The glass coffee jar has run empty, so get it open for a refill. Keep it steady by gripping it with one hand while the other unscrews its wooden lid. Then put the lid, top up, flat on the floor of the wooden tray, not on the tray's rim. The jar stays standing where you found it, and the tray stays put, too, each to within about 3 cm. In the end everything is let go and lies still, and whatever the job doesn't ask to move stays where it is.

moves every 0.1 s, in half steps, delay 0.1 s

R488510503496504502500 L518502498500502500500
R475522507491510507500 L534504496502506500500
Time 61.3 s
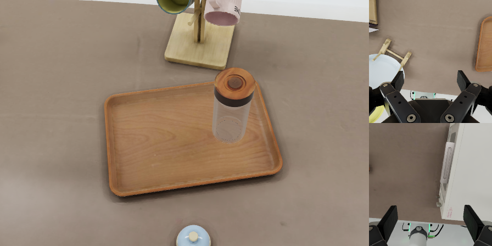C557 R622611363500600494600500499087e604574256 L398636384499598482600502504087e392574278

R450542516481520512500 L567508492504512500500
R428558523474528519500 L591514487504516498500
R404576536467536524500 L623520483508520497500
R391588544461542529500 L642522476508522497500
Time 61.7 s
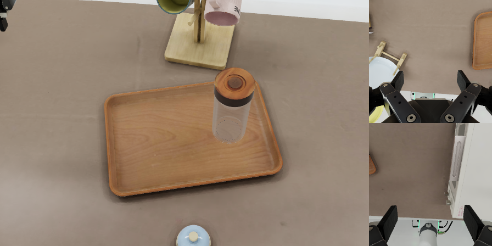C557 R616618364494599486599505489087e604575260 L407637384498598483600502497087e394574278

R383594549456546532500 L656524472509522495500
R381594551454546532500 L659524468509524495500
R381592549454546532500 L657524466511524495500
R381590549456546532500 L653524467511524495500
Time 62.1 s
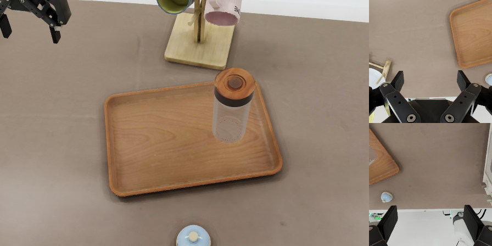C557 R599633369473591469592515465087e604581275 L430641381496599486599501483087e397574277

R381588545456548532500 L653526469509522493500
R382586541456548532500 L652528471509522493500
R382586541456548532500 L652532477507522493500
R382588543456548532500 L655538481507524495500
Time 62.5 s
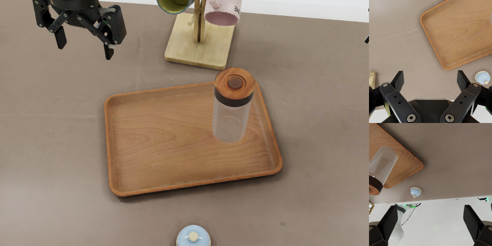C557 R581649375451577459578518440087e605589288 L454645376497600492595500469087e400574276

R380592541456548532500 L657542484507524495500
R380596539456550534500 L660542488507524495500
R379596535456550534500 L658542492508524497500
R381596533456550534500 L657544496510524497500
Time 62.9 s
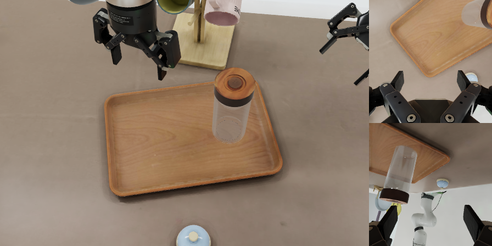C557 R564664381430558458559513420087e605597296 L477651371499600495590499456087e405576279

R388590526459546529500 L645546502510522499500
R396584523463542527500 L636548505510520499500
R411570515474528517500 L616546508506512501500
R423560512485518510500 L600542510506506501500
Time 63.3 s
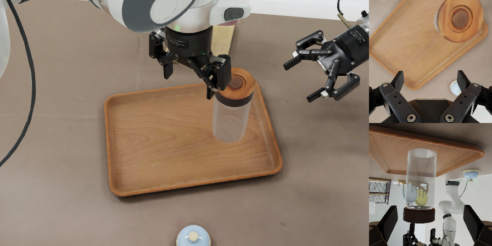C557 R548679385415539464540503408087e604603302 L499658368500600498584499445087e413580285

R438542508493510505500 L576536515
R448530506496508502500 L561530517
R467512506498506502500 L538516517
R481502506499506504500 L522506517
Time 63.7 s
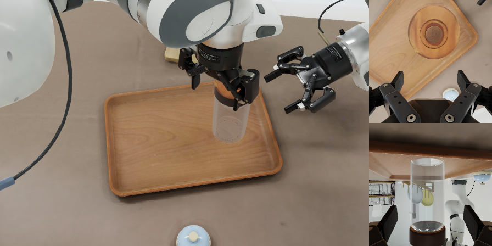C557 R539688385413536466537500407087e602607304 L509665367500600498582499443087e419584290

R489494509499506504500 L512496517
R491494509499506504500 L508494515
R493494509499506504500 L508494513
R493494509499506504500 L505496511
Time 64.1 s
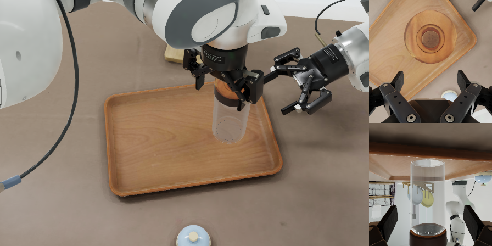C557 R538689385413536466537500407087e602607304 L511665368500600498582499443087e420584292

R493494509499506504500 L505496511
R493494509499506504500 L505498511
R493494509499506504500 L505498511
R493494507499506504500 L505498511
R495496505 L505498511
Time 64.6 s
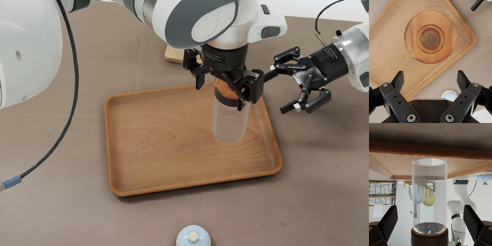C557 R538688385412535467536500407087e602607304 L511665368500600498582499443087e420584292

R496498502 L505498511
L507498509
L507498507
L504500503
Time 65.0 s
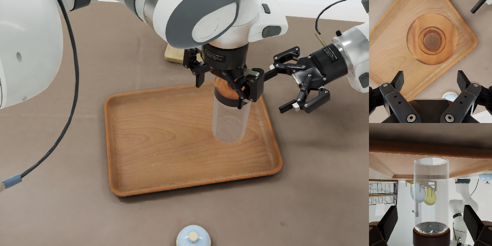C557 R538688386412534468534500406087e602607304 L511665369500600500583500444087e420585292

L502500504
hold
hold
hold
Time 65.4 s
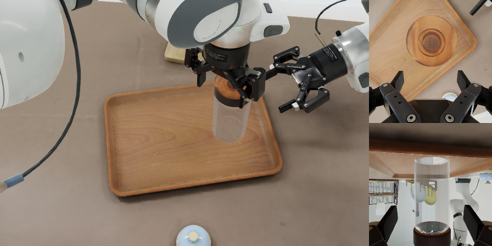C557 R537688386412534468534500406087e602607304 L512665369500600500583500444087e420585292

hold
hold
R478506489 L502514504
R455514479 L507526507
R432522470 L512538513
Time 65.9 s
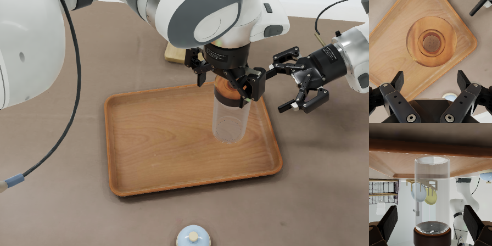C557 R536688386411533468534500406087e602607304 L512665370500600501583500444087e420585292

R419524464 L514542514
R433518468 L512534513
R442510469 L514524518
R452502474506498497500 L517512522
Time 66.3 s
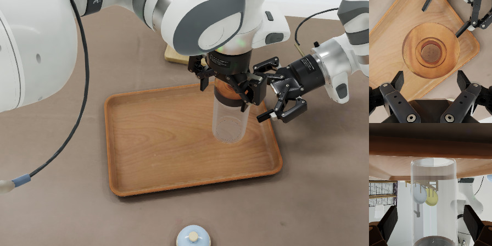C557 R525692382411532468534498406087e599607304 L513671371500600500583500444087e422587295

R459496475506500497500 L517506524
R471492479506500497500 L514504518
R477492479506498497500 L512502519
R481490480506498497500 L510500517
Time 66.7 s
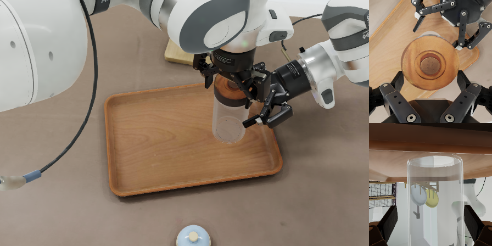C557 R518693380411533468534498406087e596606304 L516673375500600501583500444087e424590297

R482490482506500497500 L508498517
R482492484 L508498513
R486492484 L503498510
R490492487 L503498510
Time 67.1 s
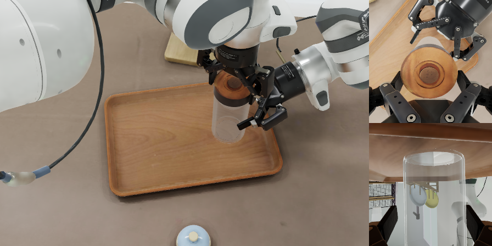C557 R515693379411533468533498406087e595605303 L518673377501600501583500444087e426592299

R497492488 L503498512
R501490492 L504498514
R501490492 L501498510
R501490492 L499498504
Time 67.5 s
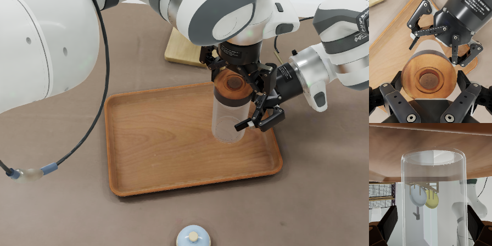C557 R515693378411533468533498406087e595605303 L519673379501600501583500444087e427593301

R501490492 L496498500
R501490492 L494496499
R501492492 L494496497
R501492492 L494496497
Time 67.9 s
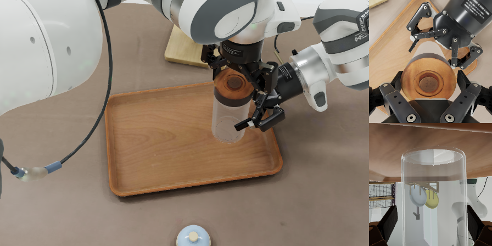C557 R514693378411533468533498406087e595605303 L520673380501600501583500444087e428594301

R503496494 L494496497
R503498496 L494496497
R503502496 L494496497
R504502498 L494496497
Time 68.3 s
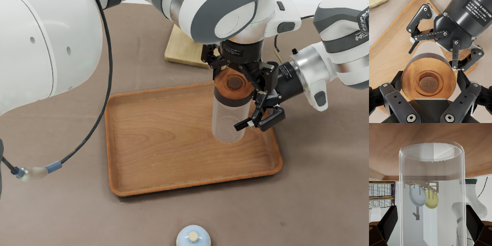C557 R514692377411534468533498406087e595603302 L519673379501600501583500444087e428594301

R504502498 L494498499
L496498499
hold
hold
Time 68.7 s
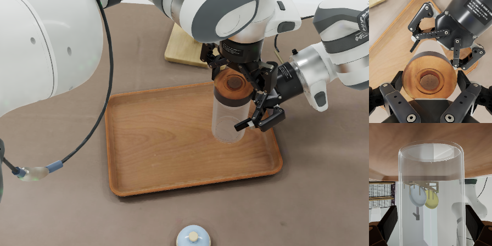C557 R514692377411534468533498406087e595603302 L519673379500600501583501444087e428594301

hold
hold
hold
hold
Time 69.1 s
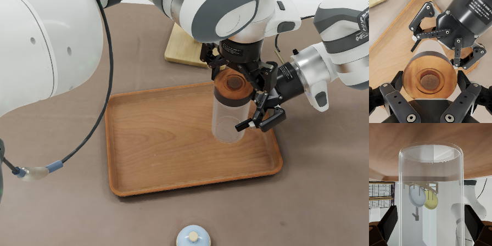C557 R515692377412535468533500406087e594603301 L519673379500600501583501444087e428594301

hold
hold
R500500500500500502460 L500500500498500500460
R500500500500500502460 L500500500498500500460
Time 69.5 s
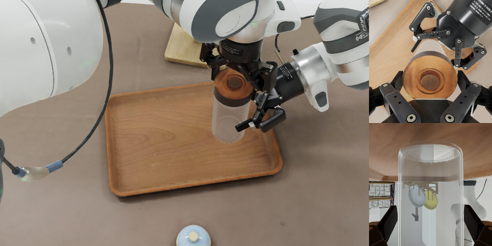C557 R515692377412535468534500406087e594603301 L519673379500600501583501444087e428594301

R500500500500498500460 L500500500498500500460
R500500500500498500460 L504500500500500498460
R500500500500498500460 L504500500500500498460
R500500500500498500460 L504500500500500498460
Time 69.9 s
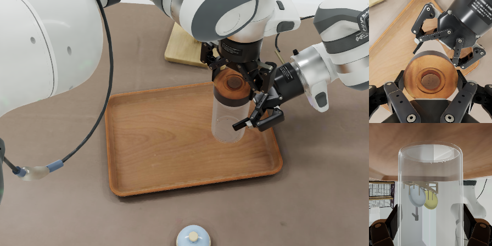C557 R515692377412535469533500406076e594603301 L518673379499600500583501444081e428594301

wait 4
L504500500500474498490
L504500500500448498490
L504500500500408498490
L504500500500382498490
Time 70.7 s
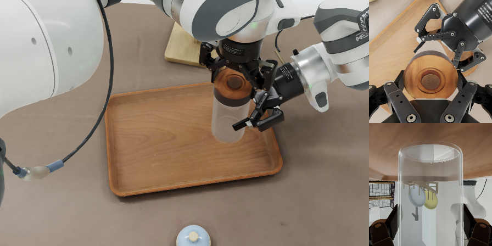C557 R515692377412535469534500406076e594603301 L518673379499600500591501458081e428594301

L502500500500366498490
L502500498500360498490
L502500498500356496490
L502500498500354496490
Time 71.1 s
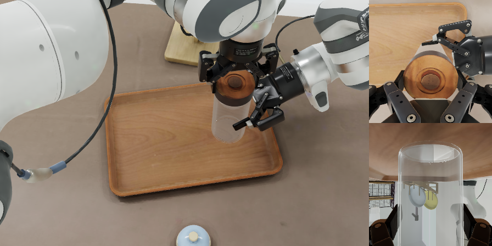C557 R515692377412535469534500406076e594603301 L518673379498600501597501523081e430594300

L502500498500354496490
L502500498500354496490
L502492498498396496490
L502484498498440496490
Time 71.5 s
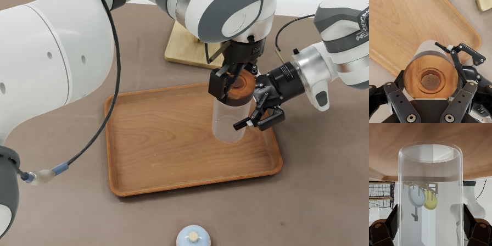C557 R515692377412535468534501406076e594603301 L519673379498600501557500582081e431595298

L502470498498474496490
L502460500498488496490
L502458500500492496490
L502460500500494496490
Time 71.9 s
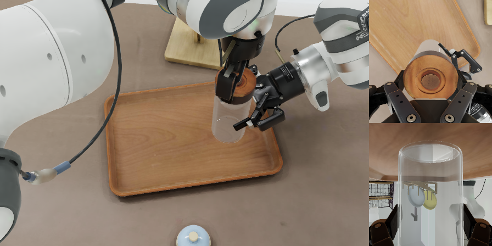C557 R515692377412535468534500406076e594603301 L519670379498600500543501590081e432595298

L502464500500494496490
L498470500498496498460
L496474500498496498460
L497476506500496496460
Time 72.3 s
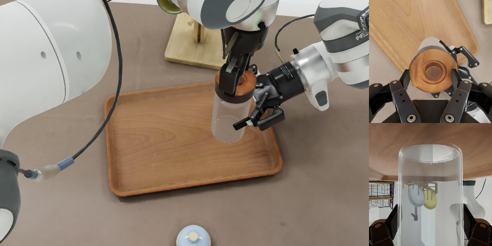C557 R515692377412535468534500406076e594603301 L519665378498600500542501591067e432594297

L500476512501496496460
R497502494 L500480514501496496460
R497504492 L498484518503496496460
R500504496 L498492512501496496465
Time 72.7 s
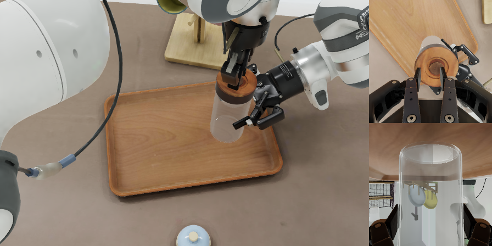C557 R514692377412534467534500406077e594603302 L519662378498600499542501591028e432594297

R508504501 L499498506500496496480
R510504503 L500500502500498498493
R510504503
R510504503
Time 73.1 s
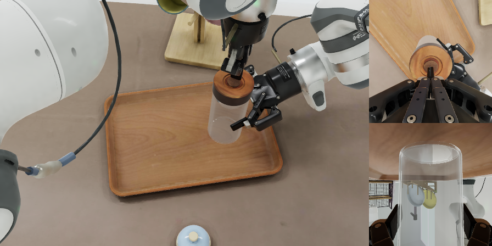C557 R513692377412534467535500406076e594604302 L519662379499600500541500591000e432594297

R510504503
R510504503
R510504503
R510504503
R510504503
R508504503
R506504501
R504504501
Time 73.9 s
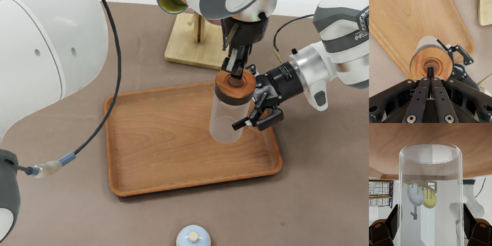C557 R514692377412534467535500406076e594604302 L519661379499600500541500591000e432594297

R502504500
R502504500
R502504500
R502504500
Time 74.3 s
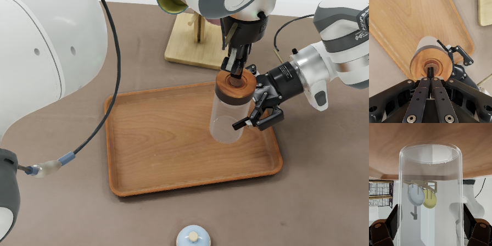C557 R515692377412534467535500406076e594604302 L519662379499600500541500591000e432594298

R502504500
R502504500
R502504500
R502504500
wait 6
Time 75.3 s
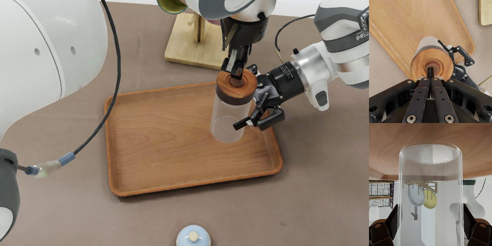C557 R515692377412534468534500406076e594603301 L519662379499600500541500591000e432594298

R498504498 L494498499500520500540
R496504499500500496490 L489498495500542500540
R496504499 L479498493500580500540
R496504499501500494490 L468496488500610500540
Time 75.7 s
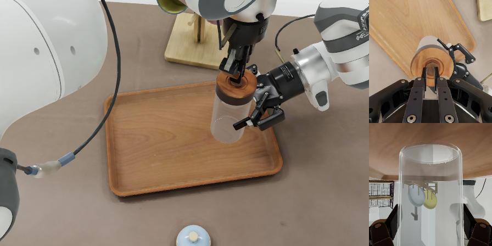C557 R515692377412534468534500406076e594603301 L519662378500600499551501586022e431594298

R494504499501500494490 L460494487502630500540
R494504497501500492490 L456494483502638502540
R494502497501500492490 L454496484504642503534
R494502497501500492490 L454498484506644503521
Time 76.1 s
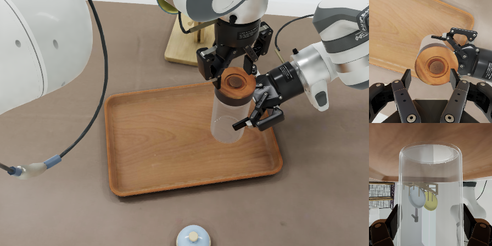C557 R515692377412536469534501406076e594602301 L516662377502600498592499540073e427591297

R494502497499498494490 L454500486506644503508
R496502499499498494490 L454502488506644503500
R496500499 L452506490508644503500
R496500499 L455508492508644503500
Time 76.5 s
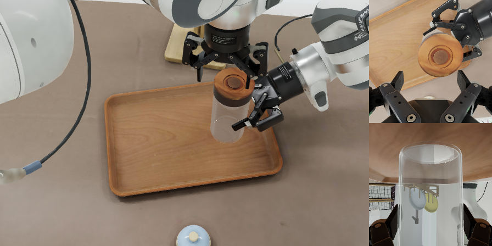C557 R514692377412538470533501406076e593601300 L512663374502600497595497468087e423588295

R496500499 L461512495508626503500
R496500499 L468512498506610503500
R496500499 L476508501506572503500
R496500499 L481502506507542505500
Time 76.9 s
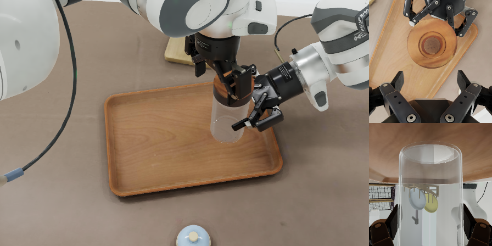C557 R514692377413538470533501406076e593601300 L509665372502600497559496419087e420585293

L483496508507520505500
L485494510507512505500
L485492512506510503500
L485492512506508503500
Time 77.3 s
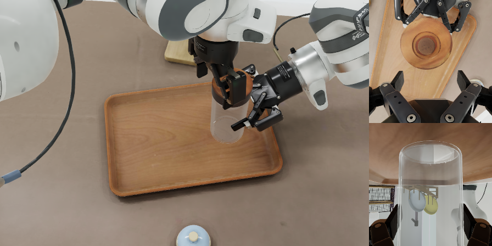C557 R514692377413540469533501406076e593601300 L509666372502600497551497414087e419585293

L483492512506508503500
L483492512506508503500
L483492510506506503500
L485492510506506503500
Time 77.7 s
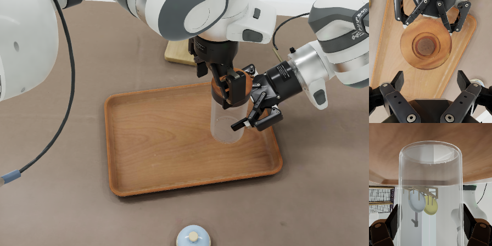C557 R514692377414540469534500406076e593601300 L508666372502600497550497413087e419585293

L485494510506506503500
L485494510506506503500
L485494510507506505500
L485492510507506505500
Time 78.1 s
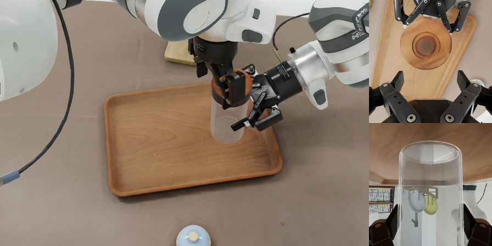C557 R514692377414540469534500406076e593601300 L508666372502600497550497413087e419585293

L485492512507506505500
L485492512506506503500
L485492512506506503500
L485492512504506503500
L485492510504506503500
L485492510504506503500
L485492510504506503500
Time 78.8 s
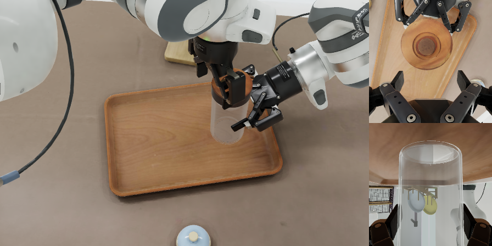C557 R514692376414540468534500406076e593601300 L508666372502600498550497413087e419585293

L485492510504506503500
L485492510504506503500
L487494510504506503500
L489496505504504503500
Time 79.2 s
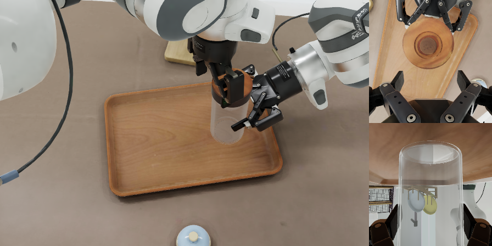C557 R514692376414540468534500406076e593601300 L508665373501600499549498413087e419585293

L492498501
L496500500
L502512502
L507524505
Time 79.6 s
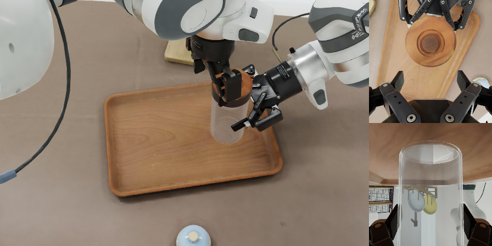C557 R514692376414540468534500406076e593601300 L507665373501600500548499412087e418584292

L515538508
L524548513
L537546520
L545540525
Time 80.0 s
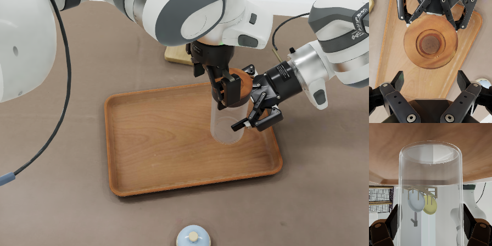C557 R514692376414540468534500406076e593601300 L507668373500600500547500412087e419585293

L545530525
L548520528
L548512528
L546510528
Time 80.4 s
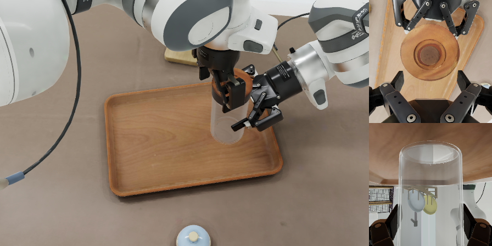C557 R514692376414540468534500406076e593601300 L510672375500600500546500411087e421587295

L543508525
L541510523
L539510521498496502500
L537510520499494504500
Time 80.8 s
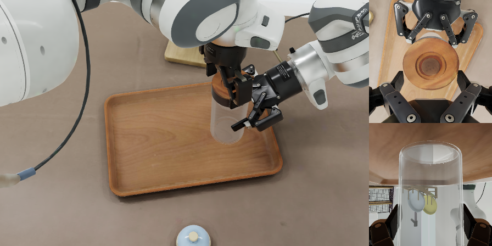C557 R514692376414540468534500406076e593601300 L513672377501600501545500411087e423589297

L530510516499494504500
L526510513499494504500
L524510511499494504500
L519510510499494504500
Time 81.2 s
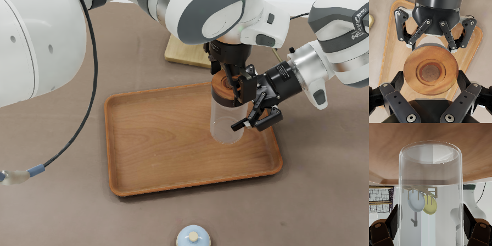C557 R514692377414539468534500406076e593601300 L515672378501600501545500411087e424590298

L519510510499494504500
L517510510498494502500
L517510510498494502500
L517510508498494502500
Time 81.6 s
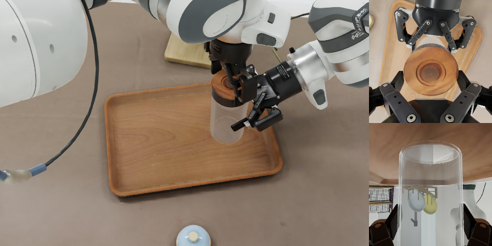C557 R514692377414539468534500406076e593602300 L515671378501600500545500411087e425591299

L517510510498494502500
L517510508498494502500
L517510510498494502500
L517510508498494502500
L517510508498494502500
L517510508498494502500
L517510508498494502500
L517510508498494502500
L517508510
L515504510
L511498511
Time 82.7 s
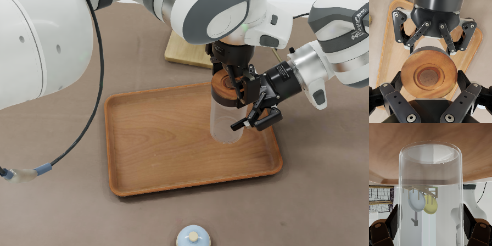C557 R514692377414539469534500406076e593602300 L516673378500600499547499412087e426592300

L505492509
L503490508
L501488506
L501490506
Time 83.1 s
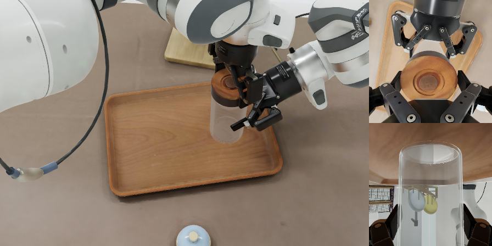C557 R514692377414539469534500406076e593602300 L517674378500600499547499412087e427593301

L501492506
L500492504
L500492504
L500492504
L499492506
L499492506
L499492504
L500494504
L500494502
L500494502
L500494504
L499494504
L499494504502500502460
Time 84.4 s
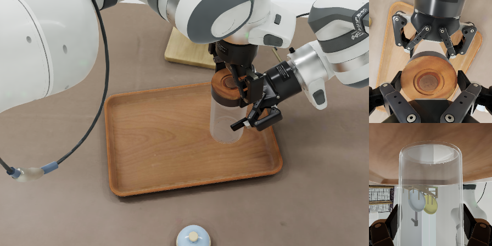C557 R514692377414539469534500406076e593602300 L518674379500600499547499412087e427593301

L499494504502500502460
L500494504502500500460
L502496500502500500460
L502496500500500500460
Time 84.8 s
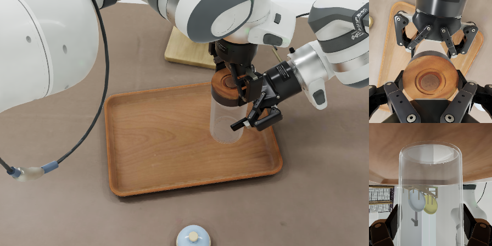C557 R514692377414539469534500406076e593602300 L517673379500600500547500412081e427593301

L502496500502500500460
L502494500
L502494500
L502494500
L502494500
L502494500500474500490
L502494500500448500490
L502494500500412500490
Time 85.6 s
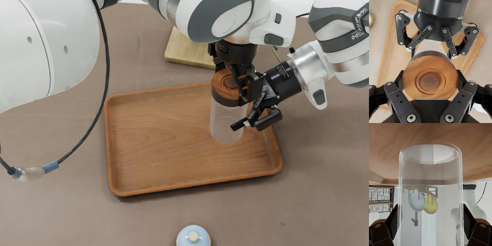C557 R514692377414539469534500406076e593602300 L517673379499600500553500415081e427594301

L502494500500388498490
L500498498500372498490
L500506498498364496490
L500508496498362496490
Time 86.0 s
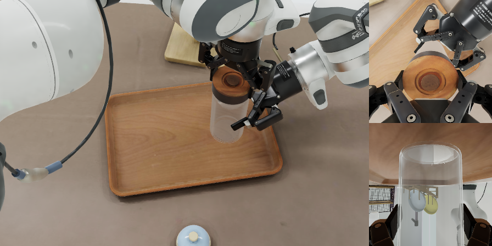C557 R514692377413539469534500406076e593602300 L517672379498600502590502457081e429594299

L500508496497362494490
L500508496497360494490
L500508496497360494490
L500510496497360494490
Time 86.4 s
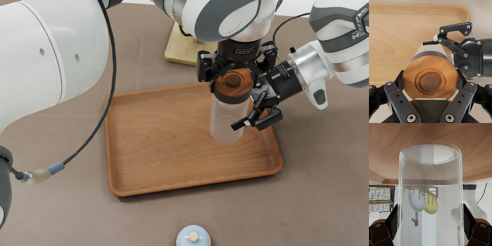C557 R514692377413539469534500406076e593602300 L517672379498600502596502527081e430594298

L500510496497360494490
L500510496497360494490
L500508496497360494490
L500504496497360492490
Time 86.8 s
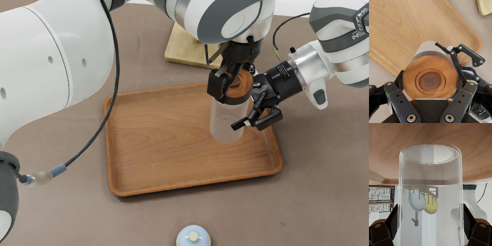C557 R514692377413539469534500406076e593602300 L517672379497600502553500585081e432594297

L500502496497360492490
L500498496497402492490
L500500496495444495490
L500494496495476495490
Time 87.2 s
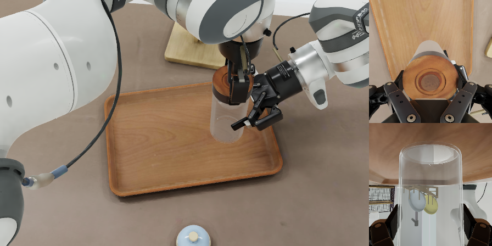C557 R514692377413539469534500406076e593602300 L518672379497600502493498600081e433594295

L500488496495490495490
L501488496495494495490
L502488498495496495490
L502490498495496493490
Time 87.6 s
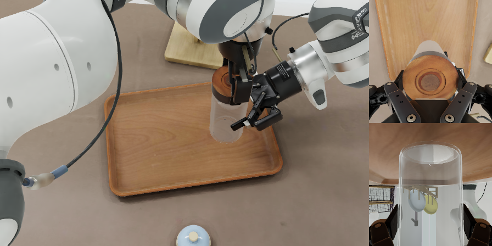C557 R514692377413539469534500406076e593602300 L517672379497600502487498599081e433594295

L504490498495498493490
L504492498495498493490
L504492498495498495490
L504492498495498495490
L504492498495498495490
L504492498495498495490
L504494498495498493490
L504494498497498494490
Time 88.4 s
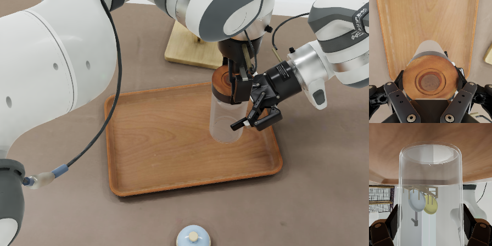C557 R514692377413539469534500406076e593602300 L517671379497600501486499599081e433594295

L504496498497500494490
L504496498
L504496498
L504496498
L504496498
L504496498
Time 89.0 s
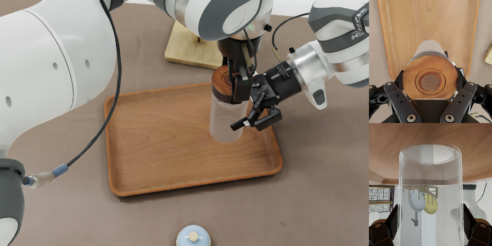C557 R514692377413539469534500406076e593602300 L517671379498600500485499599081e433594295

L502496498
L502496498
L502496498
L502496500
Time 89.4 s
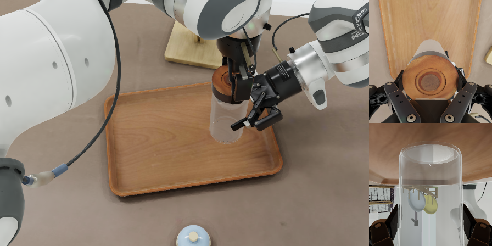C557 R514692377413539469534500406076e593602300 L517671379499600500485500599081e433594295

L502484500
R498500500 L502472500
L502452500
L502434500
L483432494
L465438490500500500490
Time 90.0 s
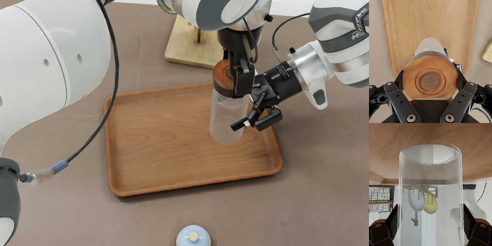C557 R514692377414539469534500406076e593602300 L518665379500600500485500599081e432593294

R500500502500500500514 L425458481498498502490
R502500504500500500510 L396472475497496504490
R505500505500502500510 L364494463497494504490
R505500505500502500508 L343506455497494504490
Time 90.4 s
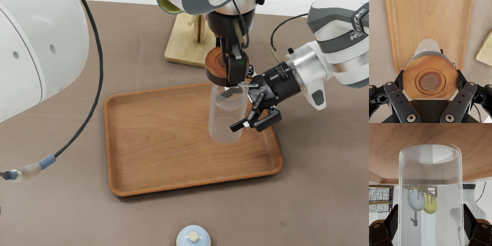C557 R513692376414539468534499406082e593602300 L512657379501600501482499598081e427588292

R505500505 L341534453498494502490
R505502505 L343558451
R520502512 L371594456500496504490
R536502518 L396620461503496506490
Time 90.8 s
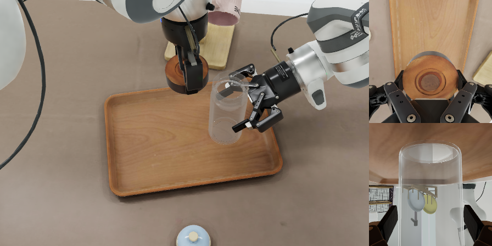C557 R513692376414539468534499406086e593601300 L494661375502600499477502597081e416580285

R562496526 L428638469503498506490
R583492534 L449646476503498506490
R596482538 L464640484503496506490
R598478542 L470634490503496506490
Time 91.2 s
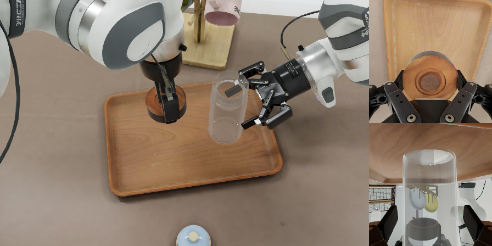C557 R520691378413538469533499406086e595601300 L485680371502600498475502597081e412578283

R583474538 L479622497503496506490
R568476532 L486614500503496506490
R543488523 L490598501
R524498515 L492586501
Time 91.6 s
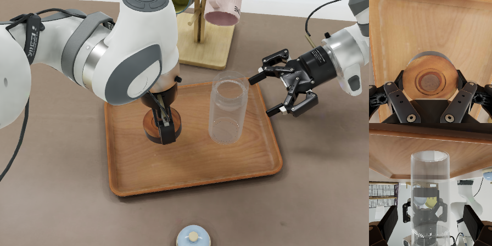C557 R531686383412537470532499405086e599601300 L482697370501600500474501596081e415580285

R513506510 L494570499
R509510509 L496558499
R509510509 L498544496
R507510509 L498534496
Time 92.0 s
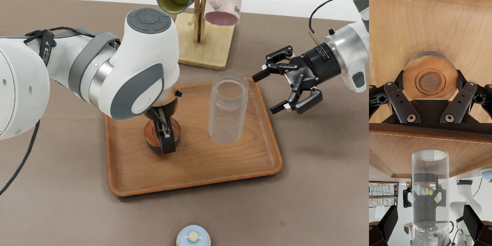C557 R533685383413538469533499406086e600601300 L482706371500600500473500596081e418582288

R507510509 L498526496
R507510507 L498520496
R507508507 L498518496
R505508507 L497516494
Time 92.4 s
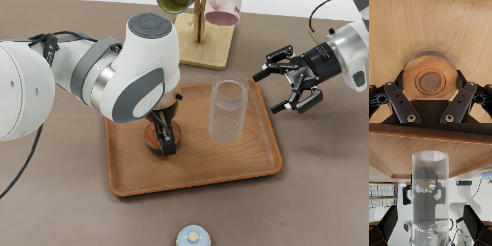C557 R533685383413539469533500406086e600602300 L482708371500600500473500596081e419583289

R505508507 L497516494
R505508507 L497516494
R505508507 L497516494
R505508507 L498514496
R503508508 L498514496
R501508506 L498508498
R500506504 L498506500
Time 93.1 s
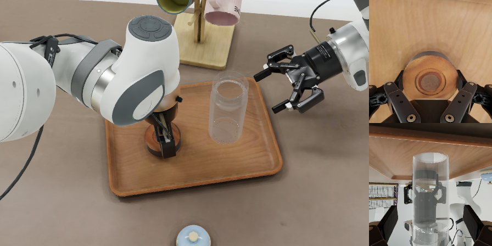C557 R534686384413539469533500406086e600602301 L482709370500600500473500596081e419583289

hold
hold
hold
hold
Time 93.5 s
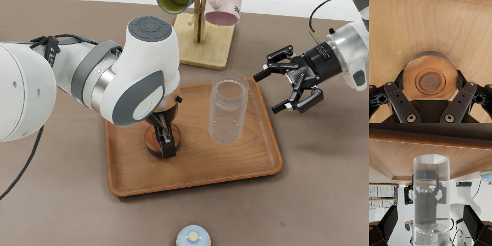C557 R534686384413539469534499406086e600603301 L482710370500600500473500596081e419583289

hold
hold
hold
hold
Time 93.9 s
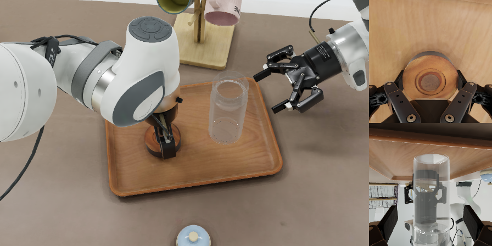C557 R534686384413539469534500406086e600603301 L482710370500600500472500596081e419583289

hold
hold
L498498502500500500514
L500498502500500500507
L498480502500500500507
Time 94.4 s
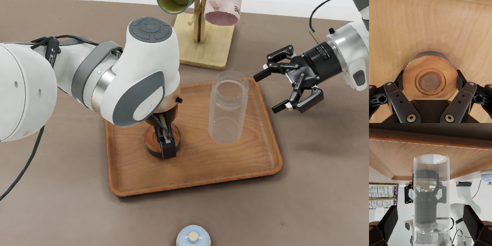C557 R534686384413539469534499406086e600603301 L482710370500600500472500596083e419583289

L498464500
L495428495
L491396489
L479372474
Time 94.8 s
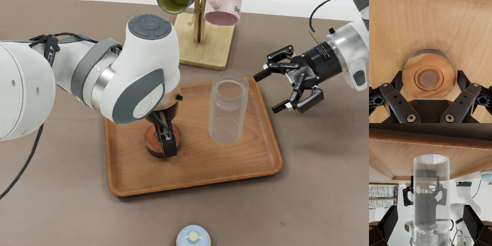C557 R534686384413539469534499406086e600603301 L482707371501600500472500596087e418582288

L469362466
L460376457
L458394451
L462432456
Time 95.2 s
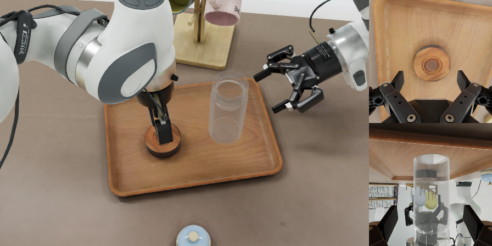C557 R534686384413539469534499406086e600603301 L480690369501600500472500596087e411578282

L471462465
L478484472
L483494480
L486494482
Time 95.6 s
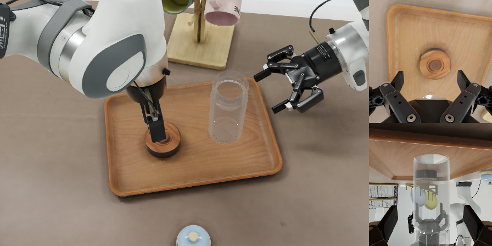C557 R534686384413539469534499406086e600603301 L478685366502600500472500596087e406576278

L486490486
L488490485
L488488487
L488488487
L488490487
L488488487
L486488488
L486488488
L488488487
L488488487
L488488487
L488488487
L486488488
L488488485
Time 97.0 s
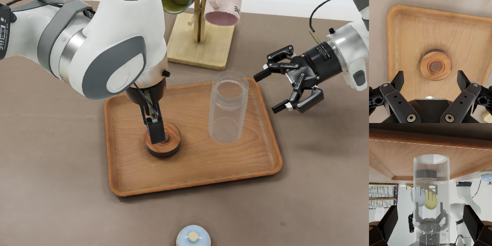C557 R534686384413539469534499406086e600603301 L477685365501600500472500596087e406576278

L490490487
L493492489
L493494489
L495494491
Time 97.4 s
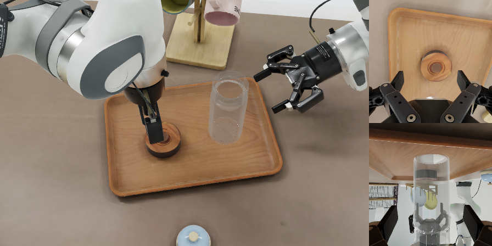C557 R534686384413539469534499406086e600603301 L477684365500600500472500596087e406576278

L495494491
L495494491
L495494491
L495494491
L495494493
L497496492
L498498496
hold
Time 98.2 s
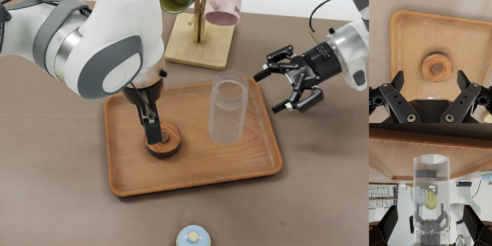C557 R534686384413539469534499406086e600603301 L476684364500600500472500596087e405575277

hold
hold
hold
hold
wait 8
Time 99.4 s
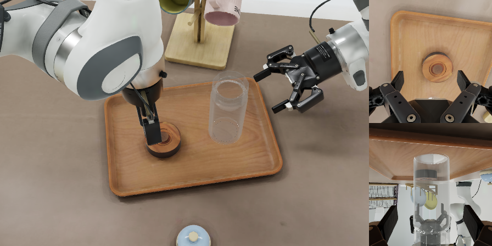C557 R534686384413539469534499406086e600603301 L476684364500600500472500596087e405575277

done
